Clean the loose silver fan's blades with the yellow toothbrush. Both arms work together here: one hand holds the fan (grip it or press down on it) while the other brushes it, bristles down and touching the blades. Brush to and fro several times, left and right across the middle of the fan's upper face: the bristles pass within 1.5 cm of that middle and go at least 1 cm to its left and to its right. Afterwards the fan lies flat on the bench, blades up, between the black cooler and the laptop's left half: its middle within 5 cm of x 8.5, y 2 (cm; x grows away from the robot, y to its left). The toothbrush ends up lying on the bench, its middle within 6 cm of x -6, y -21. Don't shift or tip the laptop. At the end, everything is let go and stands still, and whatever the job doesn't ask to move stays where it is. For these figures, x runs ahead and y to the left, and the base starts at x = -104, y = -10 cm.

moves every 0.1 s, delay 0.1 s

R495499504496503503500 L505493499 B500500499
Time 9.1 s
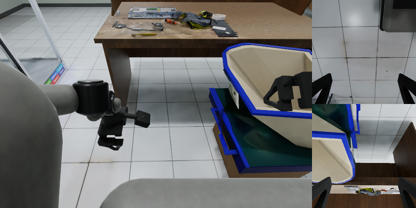C545 R576564315499582557400500499089e619558232 L469614320499600501501501400089e415526267

R490496509492507506500 L509488498500499501500
R485495513488509507500 L515481497500499502500
R483495514487510508500 L519479497500499502500e510488514
R482495515486511508500 L521477495499499502500e513485515
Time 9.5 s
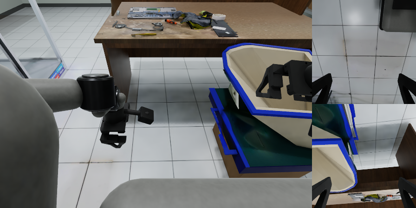C545 R570563320496590543401489514089e620552239 L475606317497600498503499400089e417524270

R482494515486511508500 L521473499501499502500
R482493516487511508500 L519473501501499503500
R481492515487511509500 L522473497500499502500
R482493515486511509500 L524472498500499502500e519482518
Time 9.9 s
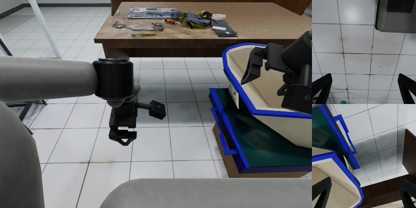C545 R564561325491595529406482530089e621545248 L481598317493600499506499400089e422519276

R482492515486510508500 L524472497500499502500e521480517
R482493515487510508500e498470525 L521471502502499503500
R481492515487511508500e497468523 L520473500501499503500
R479486515489511508500 L521474498500499503500
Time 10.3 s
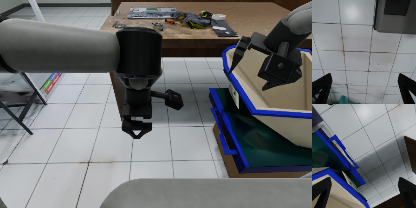C545 R557561331482598510416479550089e620536258 L489587315489599497508498400089e430512282

R478486515489510508500 L522472499501499503500
R482492516487511509500 L522472499501498502500
R481494515486511509500 L522471502502498502500
R481493516486511509500e488473519 L522471502502499503500
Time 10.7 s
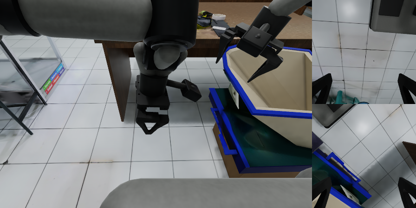C545 R549557337470595497428479566089e617526266 L497576312486599495511497401089e439503285

R480493516487511509500e487472518 L522471500501499503500
R480489517488511508500 L521471499501499503500
R480488517488511509500 L521472499501498503500
R481491517487512509500 L520475498501498503500
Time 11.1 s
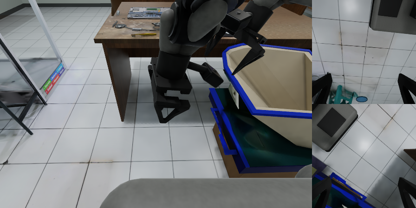C545 R541554343457589486441484579089e612519273 L505565312482598496513498401089e450492282

R483494515487511508500 L519477499
R489496510492507505500 L512486499e519481484
R490497509493506504500e490488509 L509489500500499501500e518482482
R490496510492507506500e489488509 L508489501
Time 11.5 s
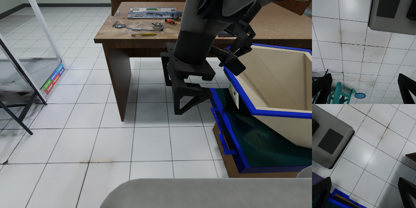C545 R535553347447582479452491587089e608515278 L510558311480598496515499401089e458484277

R490495511493507505500 L510488501
R492492509496505504500 L507492501500500501500e515488485
R494494507496504502500 L506494502e516487482
R495495506497503502500 L505494500
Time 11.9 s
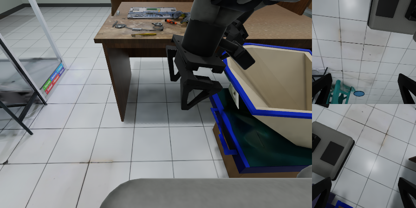C545 R532552350441577476460497591089e605512281 L513554310479598496515499401089e464479272

R496496505497503502500 L505494501
R497496505498503502500 L503496501500499500500
R497497505498503502500 L504496502e515491483
R497497505497503503500 L504496502e517490479
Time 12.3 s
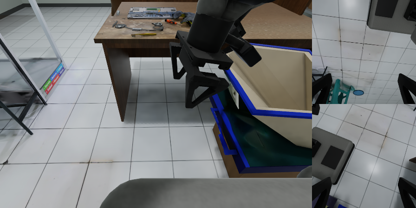C545 R530551351439575476462498592089e604512282 L514553310479598495516498401089e467477268

R498498505497503502500 L504494501
R499499504e496494501 L503496501
R499499502e497494500 L502499502e505499498
R500497502 L501500502
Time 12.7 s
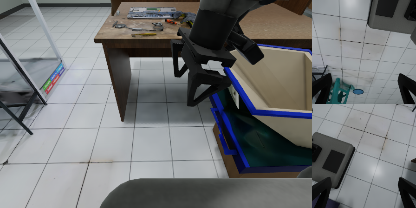C545 R531552353437574476466502594089e603511283 L515551310478598496516500401089e470475263

R498495500
R498495500
R498496500
R499497500
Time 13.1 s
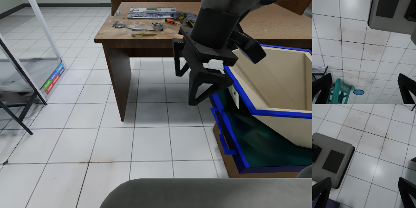C545 R530551352437574476466501594089e603511283 L515551310478598496516500401089e471474263

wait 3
B505501500
B510501500
B515502500
B518503500
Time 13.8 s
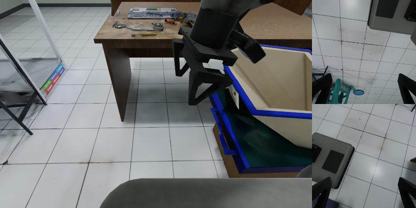C545 R530551354437574476466501594089e603511284 L515551312478598496516500401089e471474264

B519503500
B519504500
B520504500
B520504500
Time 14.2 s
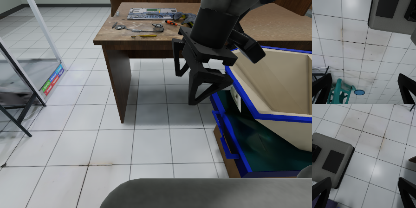C546 R530552354437574476465501594089e603511284 L516552312478598496516500401089e471475264

B520504500
B520504500
B519504500
B519504500
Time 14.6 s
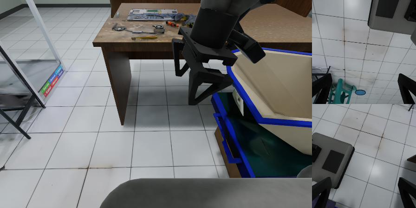C546 R530549355437574476466501594089e603508285 L516549313478598496516500401089e471472265

B519503500
B519503500
B519503500
B519504500
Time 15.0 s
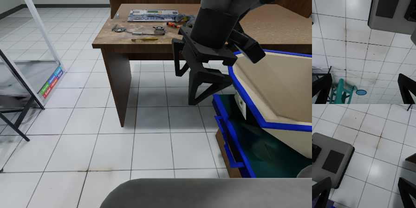C546 R531549354437574476465501594089e604508284 L517549312478598496516500401089e472472264

B520504500
B520504500
B520504500
B520504500
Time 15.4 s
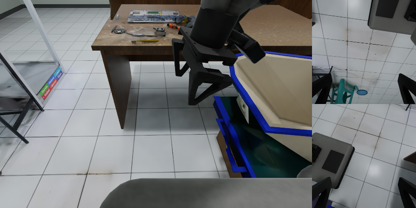C546 R529551354437574476465501594089e602511284 L515551312478598496517500401089e470474264

B519504500
B519504500
B519504500
B519504500
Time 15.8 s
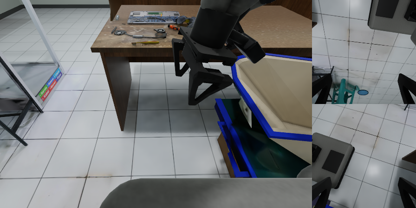C545 R529552354437574476465501594089e602511285 L514552312478598496516500401089e470475264

B520504500
B520504500
B520504500
B519503500
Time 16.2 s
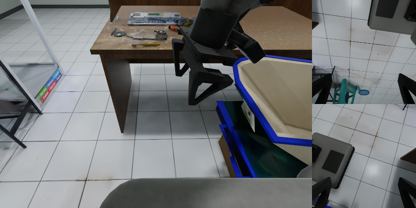C545 R530550353437574476465501594089e603510284 L516550311478598496516500401089e471474263

B519503500
B519503500
B519504500
B520504500
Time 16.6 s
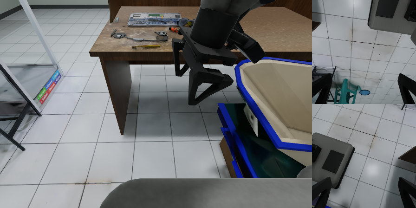C545 R527553355437574475465501594089e600513286 L512553313478598496517500401089e468477265

B520504500
B520504500
B520504500
B519504500
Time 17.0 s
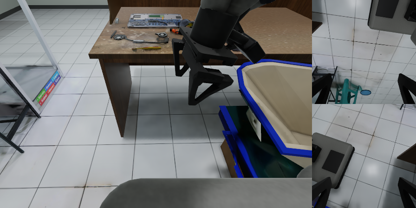C546 R531552353437574476465501594089e604511284 L516552311478598496517500401089e472475264

B519504500
B519504500
B519504500
B519504500
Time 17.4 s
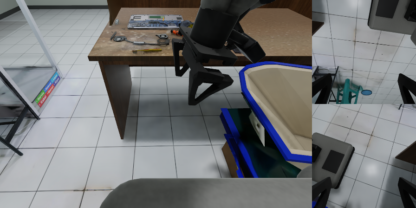C546 R526553353437574476465501594089e599512283 L512553311478598496516500401089e467476263

B520504500
B520504500
B520504500
B520503500
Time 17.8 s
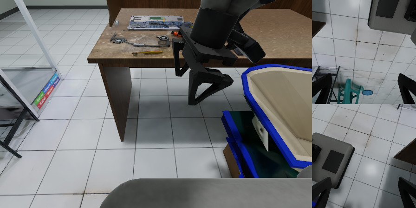C546 R528550357437574476466501594089e601509287 L513550315478598496516500401089e469473267

B519503500
B519503500
B519504500
B519504500
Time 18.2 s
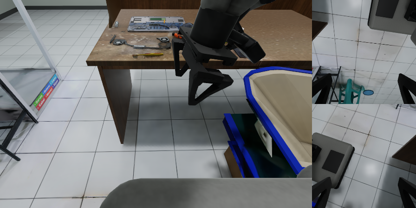C546 R524550356437574476465501594089e597509287 L510550314478598496517500401089e465473266

B519504500
B520504500
B520504500
B520504500
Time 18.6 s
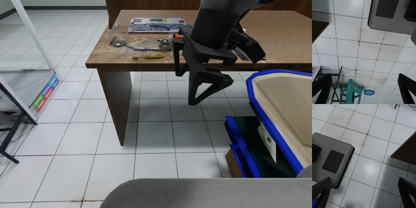C546 R529552355437574476465501594089e602511286 L515552313478598496517500401089e470475265

B520504500
B519504500
B519504500
B519504500
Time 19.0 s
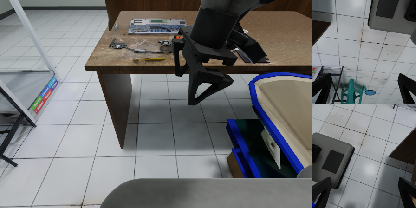C546 R531550352437574476465501594089e604509283 L517550310478598496516500401089e472473263

B519504499
B520504500
B520503500
B520503500
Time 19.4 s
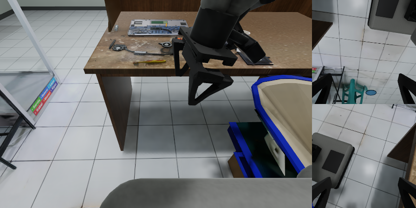C546 R532553349437574475465501594089e605513280 L518553307478598496517500401089e474477259

B519503500
B519504500
B519504500
B519504500
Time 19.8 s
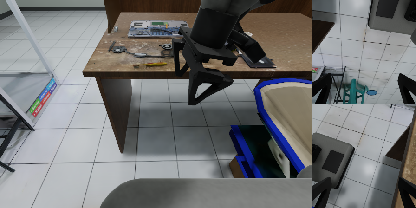C547 R530554353436574476466501594089e602513283 L515554311478598496516500401089e470477264

B520504500
B520504500
B520504500
B519504500
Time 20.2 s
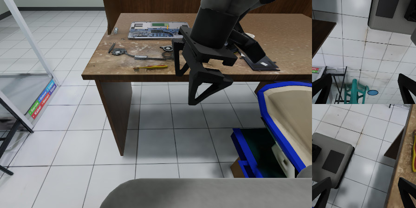C546 R529547356437574476465501594089e602507286 L514547313478598496516500401089e470470266

B519504500
B519504500
B519504500
B520504500
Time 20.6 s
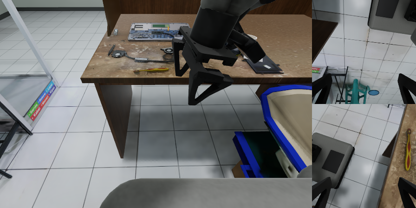C546 R525549357437574475464501593089e599508289 L511549314478598496518500402089e467472266

B520504500
B520503500
B520503500
B519503500
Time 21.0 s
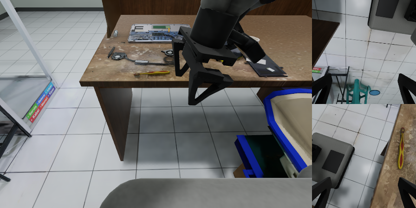C545 R531550355437574475465501594089e604510286 L517550313478598496517500401089e472473265

B519504500
B519504500
B519504500
B520504500
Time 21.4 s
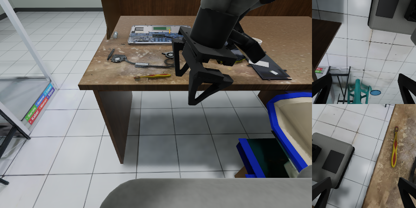C546 R529557353437574476465501594089e602517283 L514557311478598496516500401089e470480263

B520504500
B520504500
B519504500
B519504500
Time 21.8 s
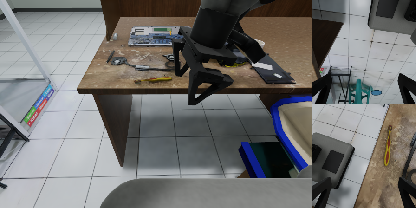C546 R529551355437574476465501594089e601511285 L514551312478598496517500401089e470475265

B519504500
B519504500
B519504500
B519504500
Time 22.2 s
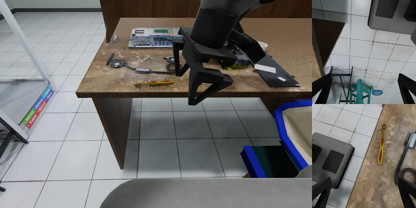C546 R529551352437574476465501594089e602511283 L515551310478598496516500401089e470475263

B519503500
B520503500
B520503500
B520504500
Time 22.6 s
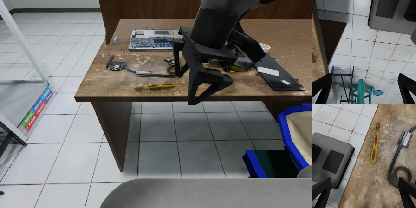C546 R531549355437574476465501594089e604508285 L516549312478598496517500401089e472472264

B520504500
B519504500
B519504500
B519504500
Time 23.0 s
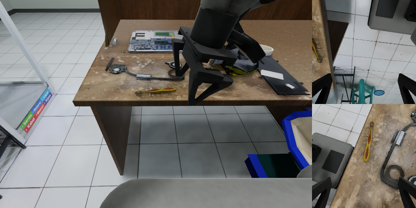C546 R529552354437574475465501594089e602512285 L515553312478598496517500401089e470476264

B519504500
B520504500
B520504500
B520504500
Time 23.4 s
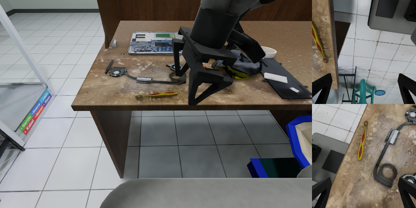C545 R528554356437574475464501593089e601514287 L513555313478598496518500402089e469478265

B520504500
B519504500
B519504500
B519503500
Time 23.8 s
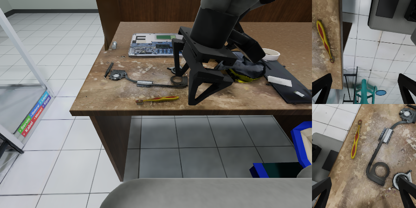C545 R528551356437574475464501593089e602510287 L514551314478598496518500402089e471474265

B519503500
B519503500
B520504500
B520504500
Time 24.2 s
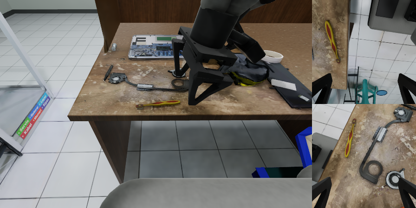C545 R528551356437574475464501593089e601510288 L514551314478598496518500402089e470474266

B520504500
B520504500
B519504500
B519504500
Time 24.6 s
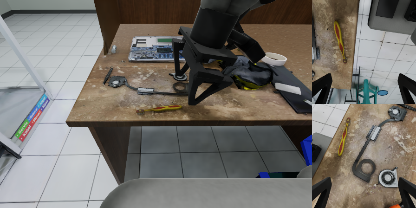C546 R529551353437574476465501594089e601510284 L514551311478598496516500401089e470474263

B519504500
B519504500
B519504500
B519504500
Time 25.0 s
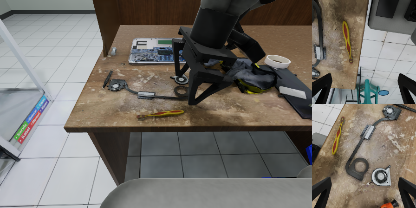C546 R530551353437574476465501594089e602510284 L515551311478598496516500401089e471474264

B520504500
B520504500
B520504500
B520503500
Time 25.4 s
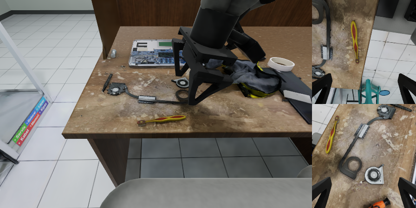C546 R528550352437574476466501594089e600510282 L513550310478598496516500401089e468474262

B519503500
B519503500
B514503500
B510503500
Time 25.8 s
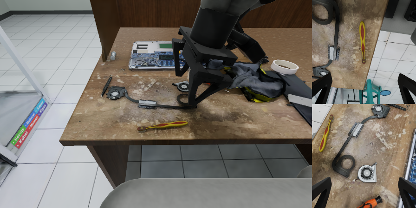C545 R530551358437574476465501594089e603510288 L515551316478598496516500401089e471474267

B505502500
hold
hold
hold
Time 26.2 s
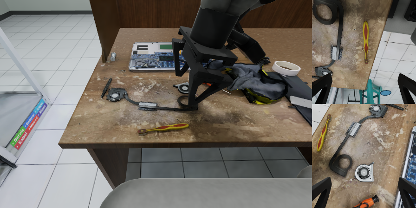C546 R530550350437574475465501594089e603510281 L515551308478598496517500401089e471474261

R497510499500499501476 L500510500500499501460
R494519498500499501476 L500520500500499501460
R491530495500499500487 L500530498499499501460
R491535494 L498532498499499501476e511503507
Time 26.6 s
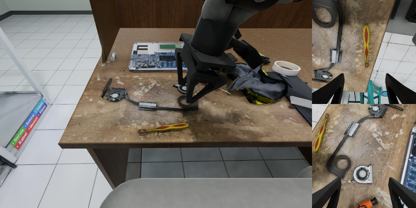C546 R528557350436573476464500593064e603512282 L516559308478597495518499402036e473475263

R493524495 L498522498499499501492e513499498
R494519497 L501515501
R494517497500498500500 L503512502
R493519496 L501516499
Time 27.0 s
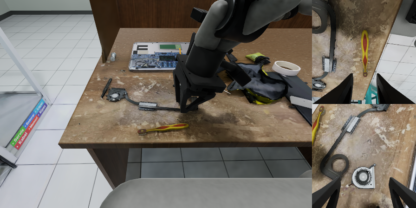C546 R526564349437573475463500593065e603514283 L516566307477597496518500402031e476476265

R495516497 L499513500500499501500
R496513497 L499511500e508501500
R497511498 L500509501e507500499
R497511498 L499507501
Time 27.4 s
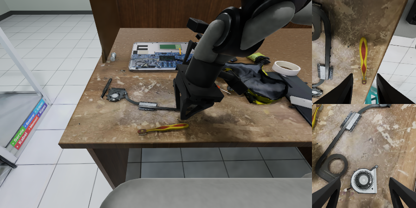C546 R525568348437573475463500593065e603515284 L515570307477597494519498402031e477477266

R498509498 L501505501
R498509498 L499506501
R499506499e499499501 L499503501e498502505
R499507499 L499503501
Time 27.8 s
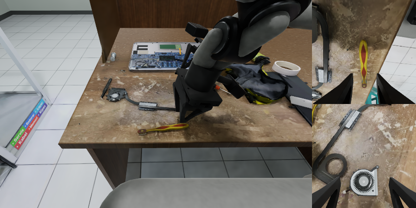C546 R524570348437573475462500593065e603516284 L516572307477597495519500402031e478477267

R499507498 L499505500
R498506498 L499504500
R499505499 L500502500
R500504500
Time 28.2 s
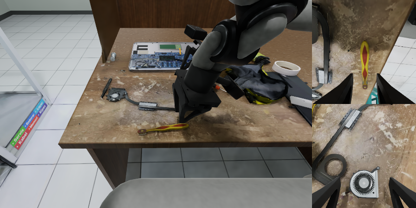C546 R524571348437573475462500593065e603516284 L515573307477597495519500402031e478477268

R500503499
R500503499
R500503500
R500503500
R500503499
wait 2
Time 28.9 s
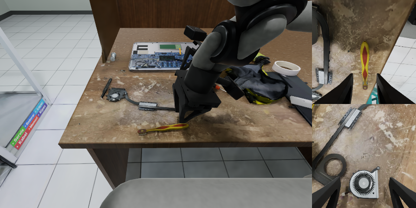C546 R524571347437573474462500593065e603516285 L515573307477597496519500402031e478477268

hold
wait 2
Re500501500 Le497502504
R501508500 L499508500500499500500
R500508500e500502501 L499507499e496505509
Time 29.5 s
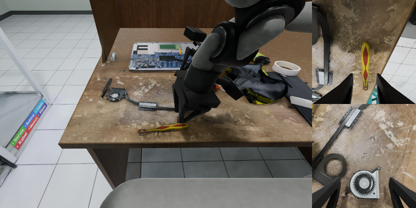C546 R524573347437574475462500593065e603516285 L515574307477597496519500402031e478478269

R500512500 L500510499
R500508500e499501502 L500507499e496505509
R500513499 L501510499500500499500
R500517499 L500516499
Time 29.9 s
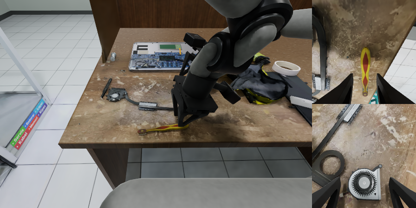C546 R524577348437573475462499593065e602518286 L515578308478597496520500402031e477480273

R500513499e499502503 L500511499e499506508
R500510499 L500508498
R499506500 L500507499
R499506500 L501506499
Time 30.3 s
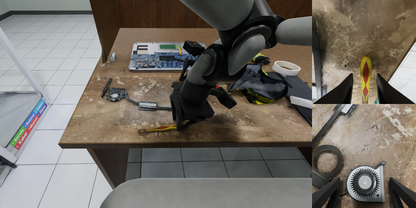C546 R524581347437573475462500593065e602519286 L515582307478597495520500402031e477482275

R500507499 L501505499
R500506500e496494503 L500503500
R500503500e496493502 Le497503505
R499505499 L500501500
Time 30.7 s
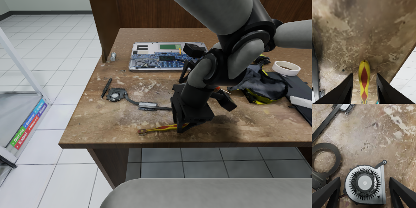C546 R524583347436573474462499592065e602518287 L515584307477597495520500402031e478483276

R499504499
R499503499
R500503499500500500494 L500499499500500500494
R500503499500500500494 L500500499500500500494
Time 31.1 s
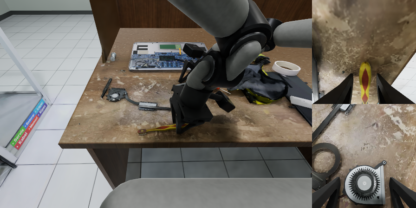C546 R524583347436573474462499592064e601518287 L515584307477597495520500402029e477483277

R500504500499500500488 L500500500500499500488
R500504501499501499488 L500499501500500500488
R500504500499501499488 L500500500500500500488
R500504500500501499488 L500500500500500500491
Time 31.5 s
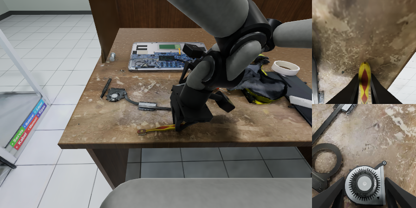C546 R524583347436573474461499592052e601518287 L515584307477597495520500402014e477483277

R501503501500501499494 L500500500500500500492
R501503501500501499494 L500500500500500500495
R501503501500501499494 L500500500500500500504
R501497501500501499504 L500495500
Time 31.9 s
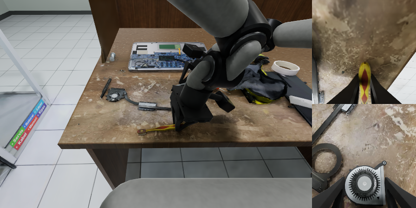C546 R524583347436573474461499592052e601517287 L515584307477597495520500402014e477483277

R501491501 L500491500
R501479501 L500482501
R501471500 L500477501
R500475501 L500484501
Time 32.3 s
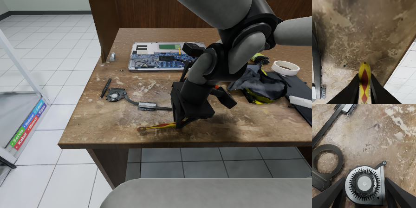C546 R524579347437573474462501593052e601516286 L515578307478597494521499402014e476482276

R500487501 L499495500
R499494500
R500495499
R500495499
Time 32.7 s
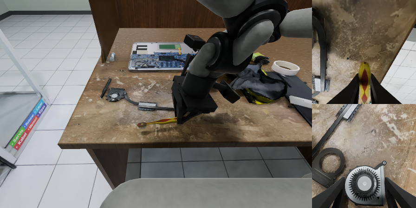C546 R524577348437574475462500593052e601515285 L515577308478597495521500402014e475481275

R499496499
R499496500
R500498500
hold
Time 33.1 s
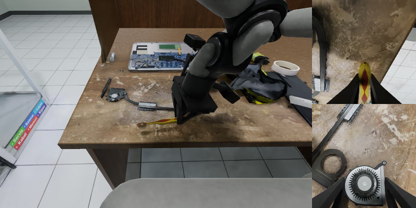C546 R524576347437573474462500593052e601514286 L515577308478597495521500402014e474482275

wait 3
R495499501 L497499502499506499500
R490499503 L493499504498512499500
R484500504500502500500 L491498505498516498500
R481500505 L489498505498518498500e479498492
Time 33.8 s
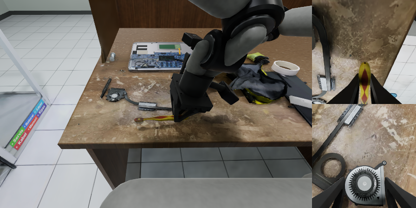C546 R521575347436573474463500593052e600514287 L512576309476597497506499400014e469482274

R478501505500503500500 L491497506498519498500e481495486
R476500507501503500500 L489497506498519499500
R474502507500503499500 L487498506498518499500
R472502507500503499500 L488497506498518499500
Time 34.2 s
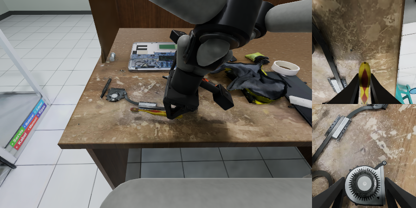C546 R511574350435573477467500594052e594512290 L508576311479598500475495403014e460481269

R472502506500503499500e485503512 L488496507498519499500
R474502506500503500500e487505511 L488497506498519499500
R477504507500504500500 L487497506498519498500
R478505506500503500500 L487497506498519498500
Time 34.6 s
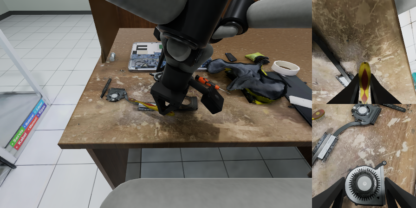C546 R502574352435573480471500596052e589512294 L504575314481598502452493413014e455481264

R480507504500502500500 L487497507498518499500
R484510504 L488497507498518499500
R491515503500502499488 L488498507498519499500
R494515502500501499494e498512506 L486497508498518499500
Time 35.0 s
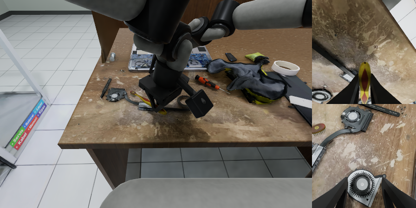C546 R496577353434573481473500596040e585513296 L500573316483598505429492431014e449482260

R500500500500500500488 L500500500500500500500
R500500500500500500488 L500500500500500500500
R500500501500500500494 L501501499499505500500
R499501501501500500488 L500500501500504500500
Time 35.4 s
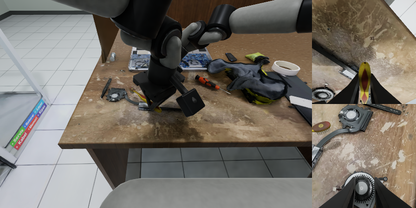C546 R495578352434573481473501596024e585515297 L499573316484599505424491436014e447482259

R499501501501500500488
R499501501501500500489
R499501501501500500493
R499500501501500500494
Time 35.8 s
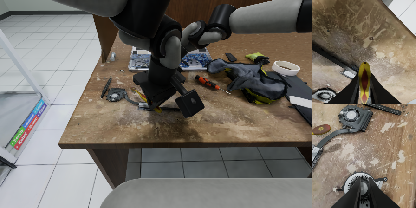C546 R495578353434573481473501596004e585515297 L499573316484599505424491436014e447482259

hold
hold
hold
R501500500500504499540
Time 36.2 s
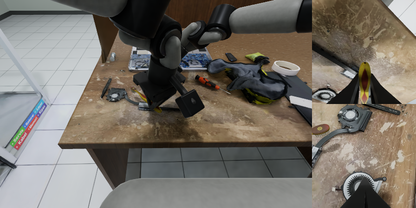C546 R495578353434573481473500596000e586515297 L499573316484599505424491436014e447482259

R501500499500508499540
R502500498499511500540
R503497499500513501534
R504497500500515500522
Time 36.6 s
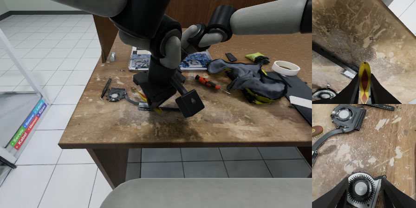C546 R496579353433574493490500599060e588514295 L499573316484599505424491436014e447482259

R503497499500515500510
R503497499500515500500
R503497499500514500500
R503498499500512500500
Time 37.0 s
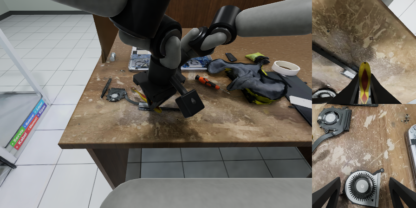C546 R497578353433574506508500600065e590514293 L499573316484599505424491436014e447482259

R503498499500510500500
R502499499499506500500
R501498499
R501498500
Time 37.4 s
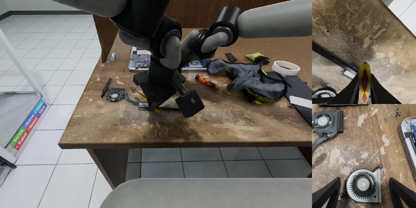C546 R497578353434574512517500599065e591513292 L499573316484598505424491436014e447482259

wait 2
R501502499
R502506497
R501510497
R501511499
R501511500
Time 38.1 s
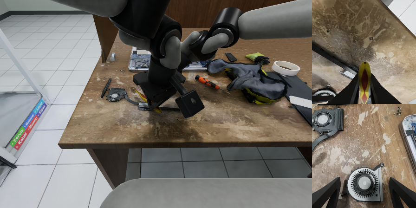C546 R498579352434574512517499598065e592514292 L499573316484598505424491436014e447482259

R500509499
R500509499
R500510499
R500508499
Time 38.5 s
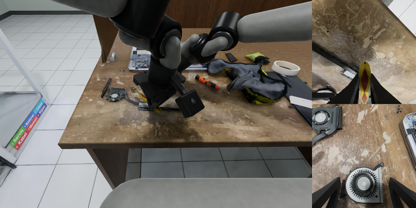C546 R497581352433573513517499598065e592515292 L499573316484598505424491436014e447482259

R500506498
R500505499499500500494
R500504499499500500494
R500504499499500500488
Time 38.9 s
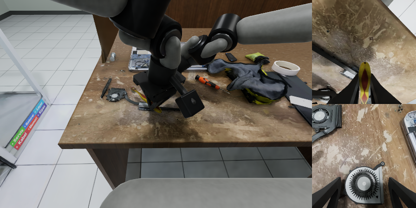C546 R497582352433574512517499598059e592515293 L499573316484598505424491436014e447482259

R500503499500500500488
R500502499500500500488
R500502499500500500488
R501502499499500500488
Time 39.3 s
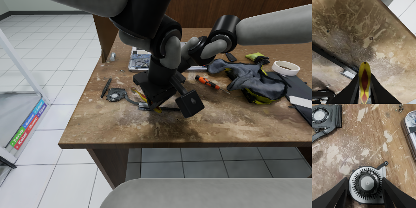C546 R497582352433573512517499598042e592515293 L499573316484598505424491436014e447482259

R501502499499500500488
R501502499500500500488
R501501500500500500488
R501501500500500500488e498496500
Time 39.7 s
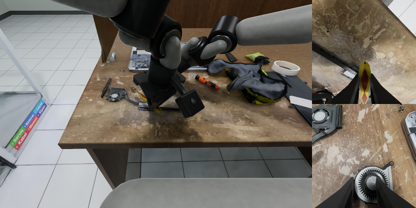C546 R497582352433573512517499599025e592515293 L499573316484598505424491436014e447482259

R501501500500500500488e498496500
R500501499499500499489
R500501499499500499491
R500501500500500499494
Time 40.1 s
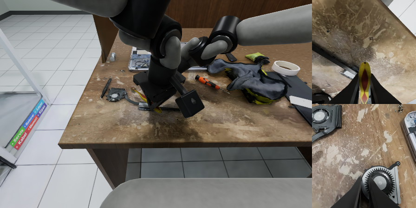C546 R497582352433573512517499598005e592515293 L499573316484598505424491436014e447482259

R500501500500500500495
hold
hold
hold
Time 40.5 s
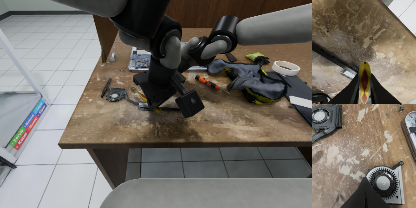C546 R497582352433573512517499598000e591514293 L499573316484598505424491436014e447482259

R500501500500500500504
R500497500
R500493500
R500494500
R500495500
R500496500
R500496500
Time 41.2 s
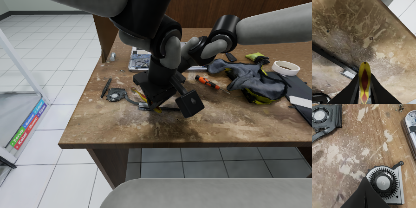C546 R497582352433573512517500599000e591514293 L499573316484598505424491436014e447482259

R500496500
R500495500
R500496500
R499497500
R499497500
R499497500
R499498501
R499498501
R499498501
R500498501
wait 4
R500496501
R500492501
R501492505500501500540
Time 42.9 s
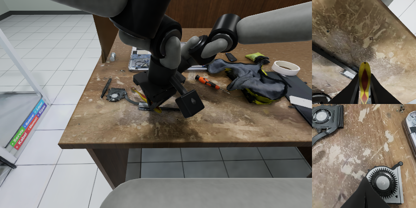C546 R497581352433573511517500599000e591514292 L499573316484598505424491436014e447482259

R501494508500501500540
R501497511500501500540
R501500511500500499536
R501504509500500499523
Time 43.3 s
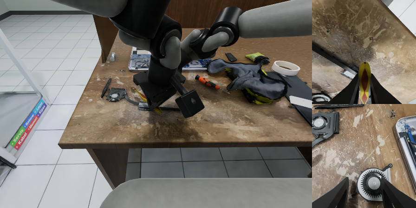C546 R498578356433573512518500598060e590513293 L499573316484598505424491436014e447482259

R501505509500500499511
R500506506
R500506504
R500508501
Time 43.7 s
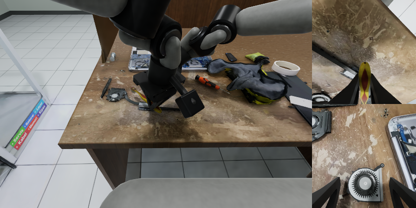C546 R498578358433573513519499598065e589513294 L499573316484598505424491436014e447482259

R500510500
R500509500
R499508500
R500509500
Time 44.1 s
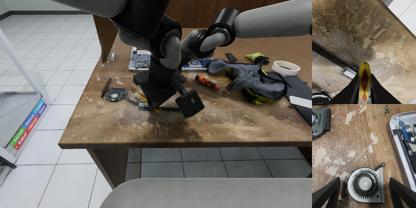C546 R498580358433573512518500598065e589514294 L499573316484598505424491436014e447482259

R500508500
R500509501
R500508501
R500508500
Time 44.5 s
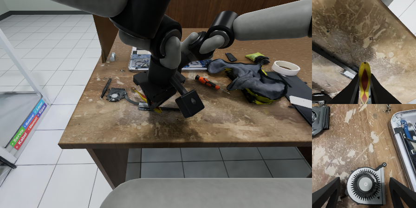C546 R498582358433573512518500598065e589514294 L499573316484598505424491436014e447482259

R500505501
R500504500
R500504500
R500503501
R500503500
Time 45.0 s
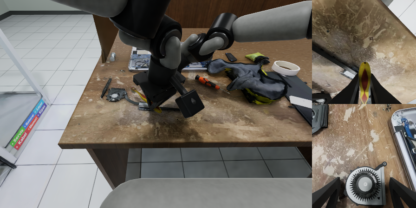C546 R498583358433574512518500598065e589515295 L499573316484598505424491436014e447482259

R500502500
hold
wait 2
R500501500500500500494
R500501500500500500494
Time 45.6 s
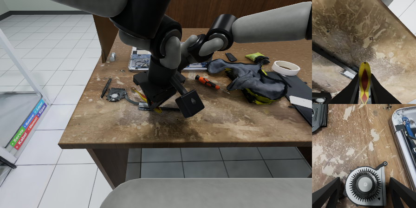C546 R498583358433573512518500598064e589515295 L499573316484598505424491436014e447482259

R500501500500500500488
R501501500500500500488
R501501500500500500488
R501500500500500500488
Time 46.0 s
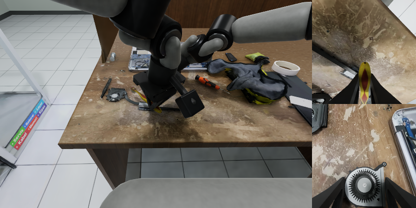C546 R498583358433573512518500598052e589515295 L499573316484598505424491436014e447482259

R501500500500500500494
R501500500500500500494
R501500501500500500494
R501500501500500500504
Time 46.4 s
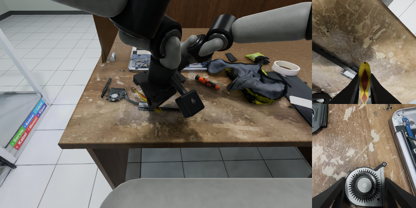C546 R498583358433573512518499598052e589515295 L499573316484598505424491436014e446482259

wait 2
R500497500 L496499502499506499500
R500493501 L492498504498512499500
R498493499500496500500 L487497507498515499500
R496494497500492500500 L484498508498517499500
R495495495500488500500 L484497508498518499500
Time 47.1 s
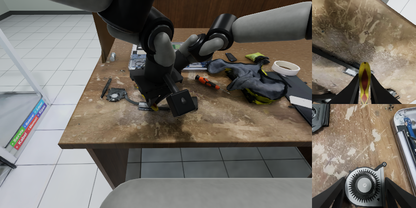C546 R498583357433574509513500599052e588515295 L496572318486599506411491455014e444484258

R493495494500486500500 L484496509498518499500
R493495494500485500500 L484497509498518499500
R493495494501484501500 L487496510498518498500
R493495494501484501500 L487496509498518498500
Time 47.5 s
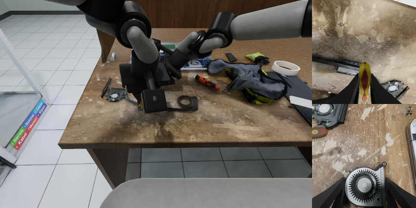C546 R496582355433574493490500600052e586515296 L489572321489599506402490484014e440487260

R492496493500485501500 L486497509498518498500
R493497494500487500500 L486497509498518498500
R494497495500489500500 L486497509498518498500e490511510
R496497498501494500500 L486497508498519498500e490512511
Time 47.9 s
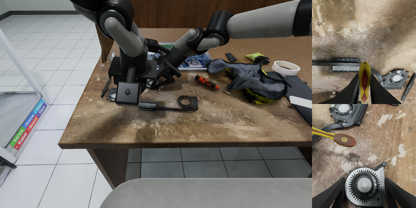C546 R495582353435574483475501597052e585516298 L485570323492600505401491509014e438490263

R496499499 L485498508498518498500
R497500499 L485499508498518498500
R497501499e501505501 L486497508498518498500
R497499500e501505501 L485499507497518498500
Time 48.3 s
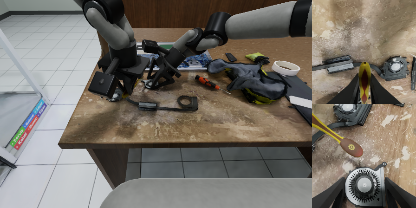C546 R495583353435574482473500596052e584517298 L480569326496600505407494537014e435495268

R498500499 L485499507497518499500
R498498499 L485501508497518499500
R498498499 L485502507497518498500
R498498499 L490505503497510499500
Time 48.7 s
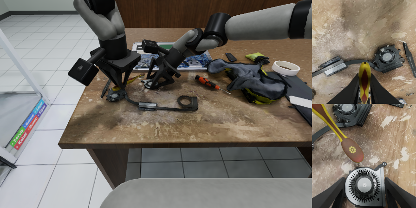C546 R495583353434573482473500596052e584517298 L475567331499600503420497561014e431501274

R498498499 L493505501497509499500
L495501506499511499500
L496500505500509500500
L500502503499504499500
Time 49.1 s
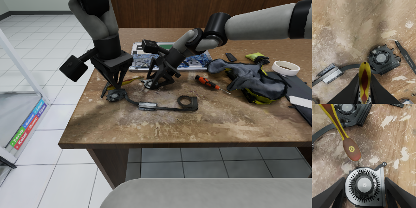C546 R495583353435574482474500596052e584517298 L472569332499600500429499570014e430505276

L501503503
L501503505
L502503505
L503503505
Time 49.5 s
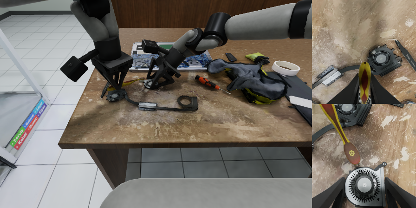C546 R495583353435574482474500596052e584517298 L473571332500600499430500571014e429507277

L502503505501501500500
L501502504
L501501502e503496499
L501499501e503494498
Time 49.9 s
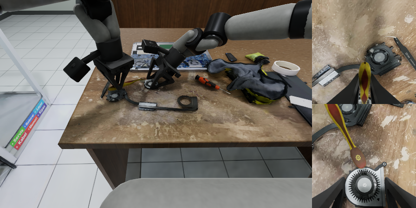C546 R495583353435574482474500596052e584517298 L473572334500600499430501571014e430507278

L501498501
L499498503
L500498503
hold
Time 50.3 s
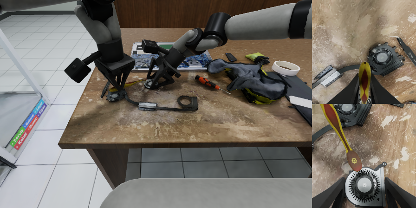C546 R495583353435574482474500596052e584517298 L473572333500600499430500572014e430507278

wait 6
L500506504
L501512509
L503513506
L504511501
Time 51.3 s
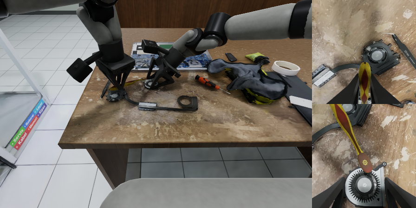C546 R495583353435574482473500596053e584517298 L473575336500600500430500572014e431508279

L507506500
L509505501e510492503
L518503502e517487506
L526499504
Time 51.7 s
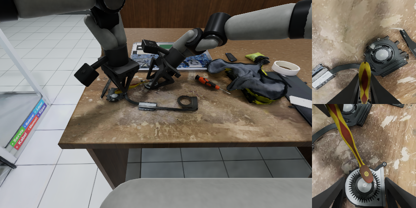C546 R495583353435574482473500596053e584517298 L477577337500600499430501571014e434507281

L525498503
L518499502
L502501500
L491501498e499495495
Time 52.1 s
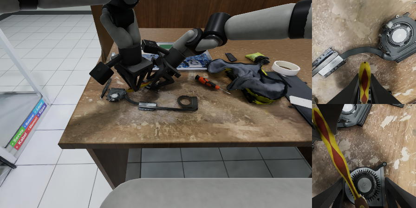C546 R495583353435574482473500596053e584517298 L484577338500600500430500572014e438504283

L480501496e490498489
L472500494
L475501494
L480502494
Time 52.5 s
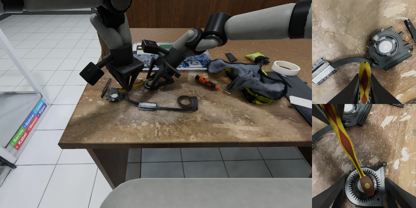C546 R495583353435574482473500596053e584517298 L476577337500600501430499572014e436504280

L496502496
L508501499
L520500502
L526501503
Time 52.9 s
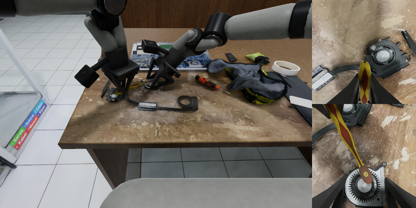C546 R495583353435574482473500596053e584517298 L478578337501600500430501571014e436504280

L523499503
L517501501
L502501500
L491501498
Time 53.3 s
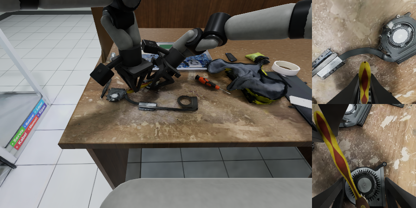C546 R495583353435574482473500596053e584517298 L484578338500600500430500572014e439503283

L479501496e489499489
L473502493e485500486
L475502494
L481501494
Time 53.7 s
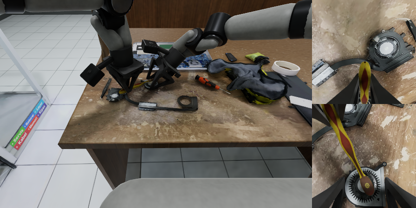C546 R495583353435574482473500596053e584517298 L475577338499600501430499572014e437503280

L496503496
L508502499
L520502502
L527501503
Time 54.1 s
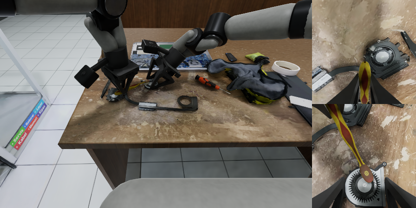C546 R495583353435574482473500596053e584517298 L477579337500600500430500571014e436503280

L524500503
L517500502
L502501500
L491502497
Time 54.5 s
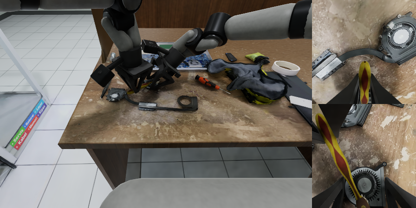C546 R495583353435574482473500596053e584517298 L484579338500600501430500572014e439503282

L479502496
L473501494
L476502494
L482501494
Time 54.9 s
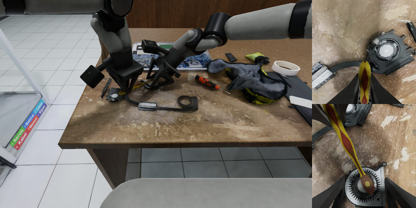C546 R495583353435574482473500596053e584517298 L475579337499600501430499572014e436504280

L496501497
L507501499
L520501502
L527501503
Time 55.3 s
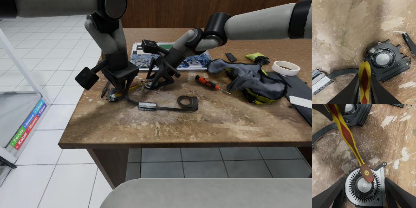C546 R495583353435574482473500596053e584517298 L479580337501600500430500571014e437504281

L524500503
L517500502
L501502499
L491501497e498497495
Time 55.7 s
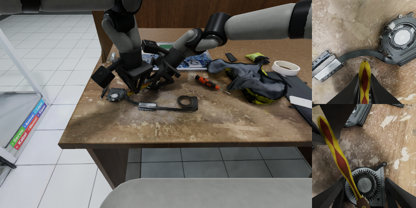C546 R495583353435574482473500596053e584517298 L484580338500600500430500572014e440503283

L479501496e490498490
L473501494
L476501495
L481502495
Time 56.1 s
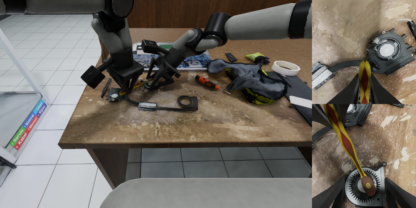C546 R495583353435574482473500596053e584517298 L475579338499600501430499572014e437503280

L489496495
L493489496500499499500
R500500500500500500514 L495485493
R500500500500500500514 L495481491501500498500
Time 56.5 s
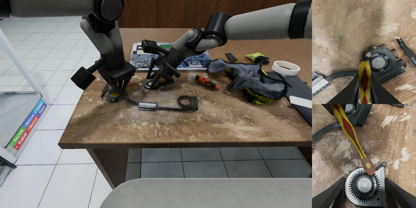C546 R494583353435574482474500596060e584517298 L472577335501600500430500571014e434502276

R500500500500500500510 L497483486
L496488482502499499500
R500494500 L498493480502499499500e488496481
R500488500 L497496480e488498482
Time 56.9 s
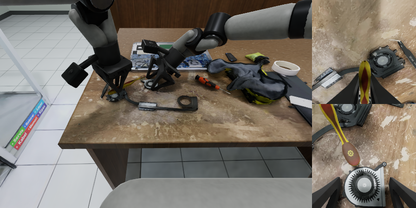C546 R494583353435574482474500596065e584517298 L472572330502600503430499572014e431499271

R504484501 L497499485
R505482501 L498499490500500499500
R507484503 L499499494
R505487502 L499500494
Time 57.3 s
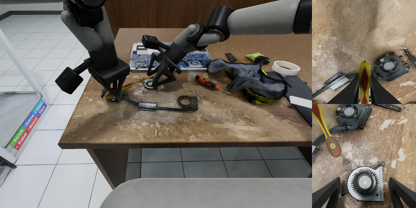C546 R496578353435574482473500596065e585516297 L472572326504600504430500572014e429499267

R504490502 L499500496
R504491502 L499499496
R504492501 L499500495
R504492501 L499500495
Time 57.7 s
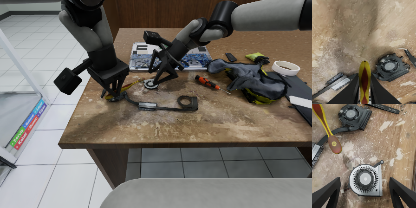C546 R497576353435574481473500596065e586515297 L472571325504600504430500572014e429499266

R504491502 L499500495
R504492502 L499500496
R503494501 L499501496
R502496502 L499501497
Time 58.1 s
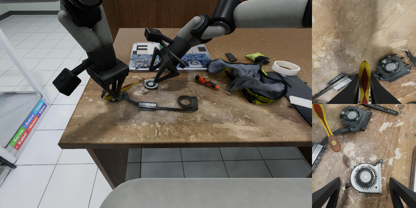C546 R498575353435574481473500596065e586514296 L472571325504600504430500572014e429498265

R502497501 L499501497
R502497501 L499500498
R502497501 L499500498
R501498501
hold
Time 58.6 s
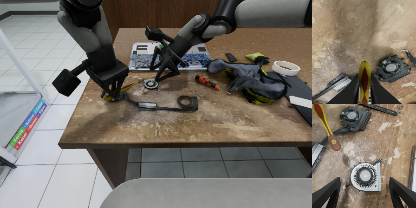C546 R498574353435574482473500596065e587514295 L472571324504600504430500572014e429498265

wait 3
R513490500 L510501498
R525482498500502500500 L520501497501501499500
R521483500 L519500499
R522487498500502500500 L521499500501502499500
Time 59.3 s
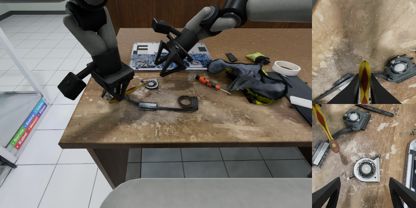C546 R505567354433573484476499597065e592512291 L478572322505600504431501572014e431497266

R526487496499502500500 L526501498500502500500
R532481498 L532501498501503499500
R520487500 L520499500
R521492498500502499500 L521500500501502500500
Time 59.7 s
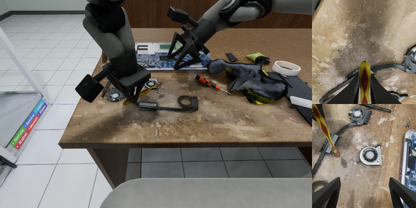C546 R514560354432572486478499598065e598512286 L486572321506600504433501574014e435495269

R528495495499502499500 L529501498501502500500
R536490497500503500500 L539501496501503499500
R524492499 L526500499502502499500
R523496498500502500500 L524501499502502500500
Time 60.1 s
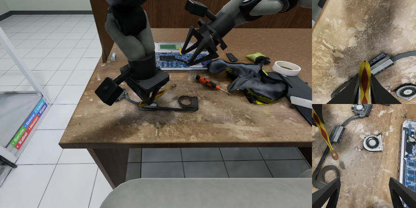C546 R525557353432572488482500598065e604513281 L498573320507600505434501576014e441492272

R530498496 L529502498501502500500
R538496497500503500500 L539501496501504499500
R524497498 L525500499501503499500
R523497497500502500500 L524501498
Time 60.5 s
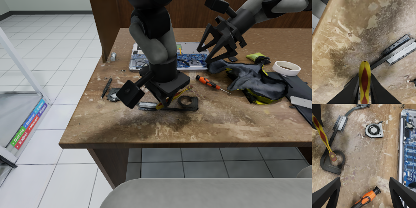C546 R536555353431572490485499599065e609515276 L508573318508599506437500578014e447490275

R530498496 L531501498501502499500
R538496497500503500500 L540501495502504499500
R522498498 L525501497
R519497499 L525500499
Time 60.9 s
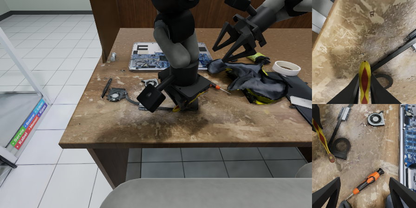C546 R548554351432572491487500599065e614519270 L520574316509599507439500579014e455489279

R523498497500501499500 L532501499501501500500
R529497498 L540501496
R528496499500503500500 L539502495
R526496499 L537501496
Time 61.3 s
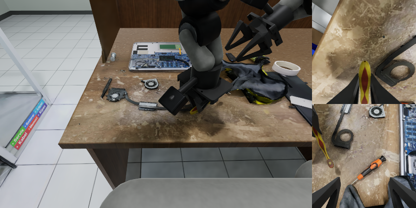C546 R558553350432573492489501599065e617521267 L533575315509599507439500579014e464488281

R520497499 L530501496
R510499500 L524506497
R503501500 L519510499
R501502500 L517511498
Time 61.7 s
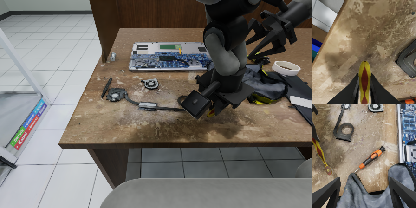C546 R562552350432573493490501600065e618523266 L541576314509599508439499580014e471488283

L511507499
R500502500 L505508500
L503509501
L502511501
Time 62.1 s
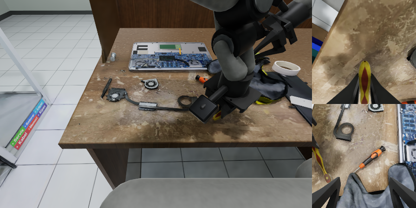C546 R562552350432573493490501600065e618523266 L543579314509599508439499579014e473489285

L502509500
L502507501
Re500493499 L502506501
Re500492499 L502507500
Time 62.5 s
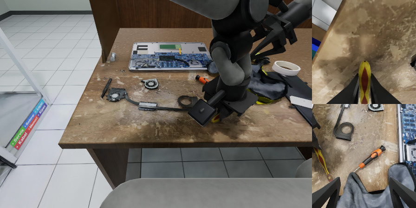C546 R563553350432573493491501600065e618523266 L543581314509599508439500579014e474490286

R498498500 L501507500
R498496500 L502506500
L502503500
L502502501
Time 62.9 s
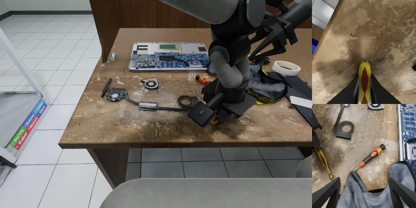C546 R562552350432573493490501600065e618521265 L543583314509599508439499579014e474491286

L501502501
L502502500
L502501500
hold
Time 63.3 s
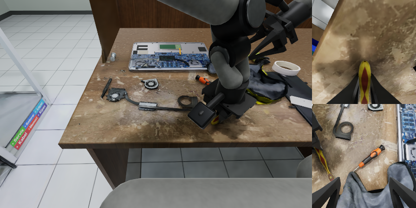C546 R562552350432573493490501600065e618521265 L544583314509599508439499579014e474491287

hold
hold
L500500500500501499518
L500500500500500499518
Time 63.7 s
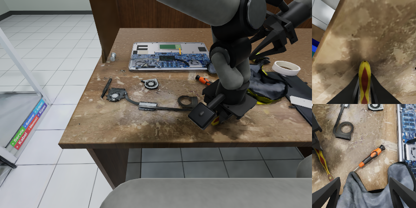C546 R562552350432573493490501600065e618521265 L544584314509599509440499580024e474491287

L501499500500500499513
hold
hold
hold
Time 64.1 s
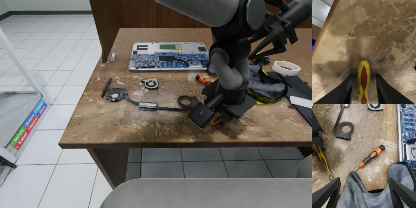C546 R562552350432573493490501600065e618521265 L543583314509599508440499580030e473490286

hold
L499485499
L498471499
L494458496
L490454493
L485459491
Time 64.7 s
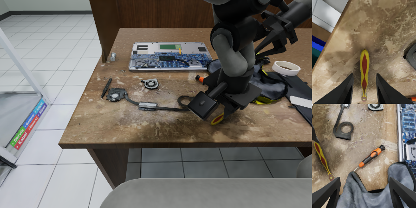C546 R562552350432573493490501600065e618521265 L540569312509599507439500580030e471485280

L486464492
L492479495
L498491499
L501499498
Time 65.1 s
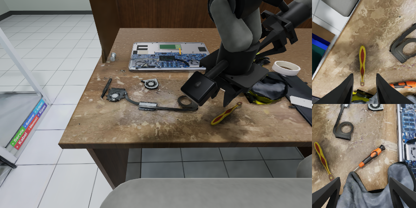C546 R562552350432573493490501600065e618521265 L537562311509599509439499579030e468481274

L501499498
hold
hold
hold
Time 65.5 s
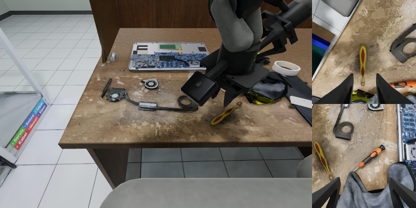C546 R562552350432573493490501600065e618521265 L537562310509599509439499579030e468481274

hold
hold
hold
hold
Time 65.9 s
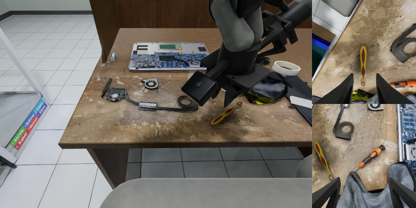C546 R562552350432573493490501600065e618521265 L537562310510599509439499580030e468481274

hold
hold
hold
hold
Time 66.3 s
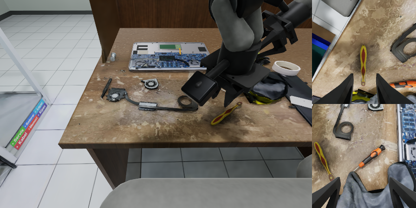C546 R562552350432573493490501600065e618521265 L537562310510599509439499580030e468481274

hold
hold
hold
hold
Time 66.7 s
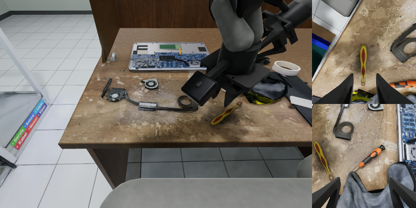C546 R562552350432573493490501600065e618521265 L537562310510599509439499580030e468481274

done
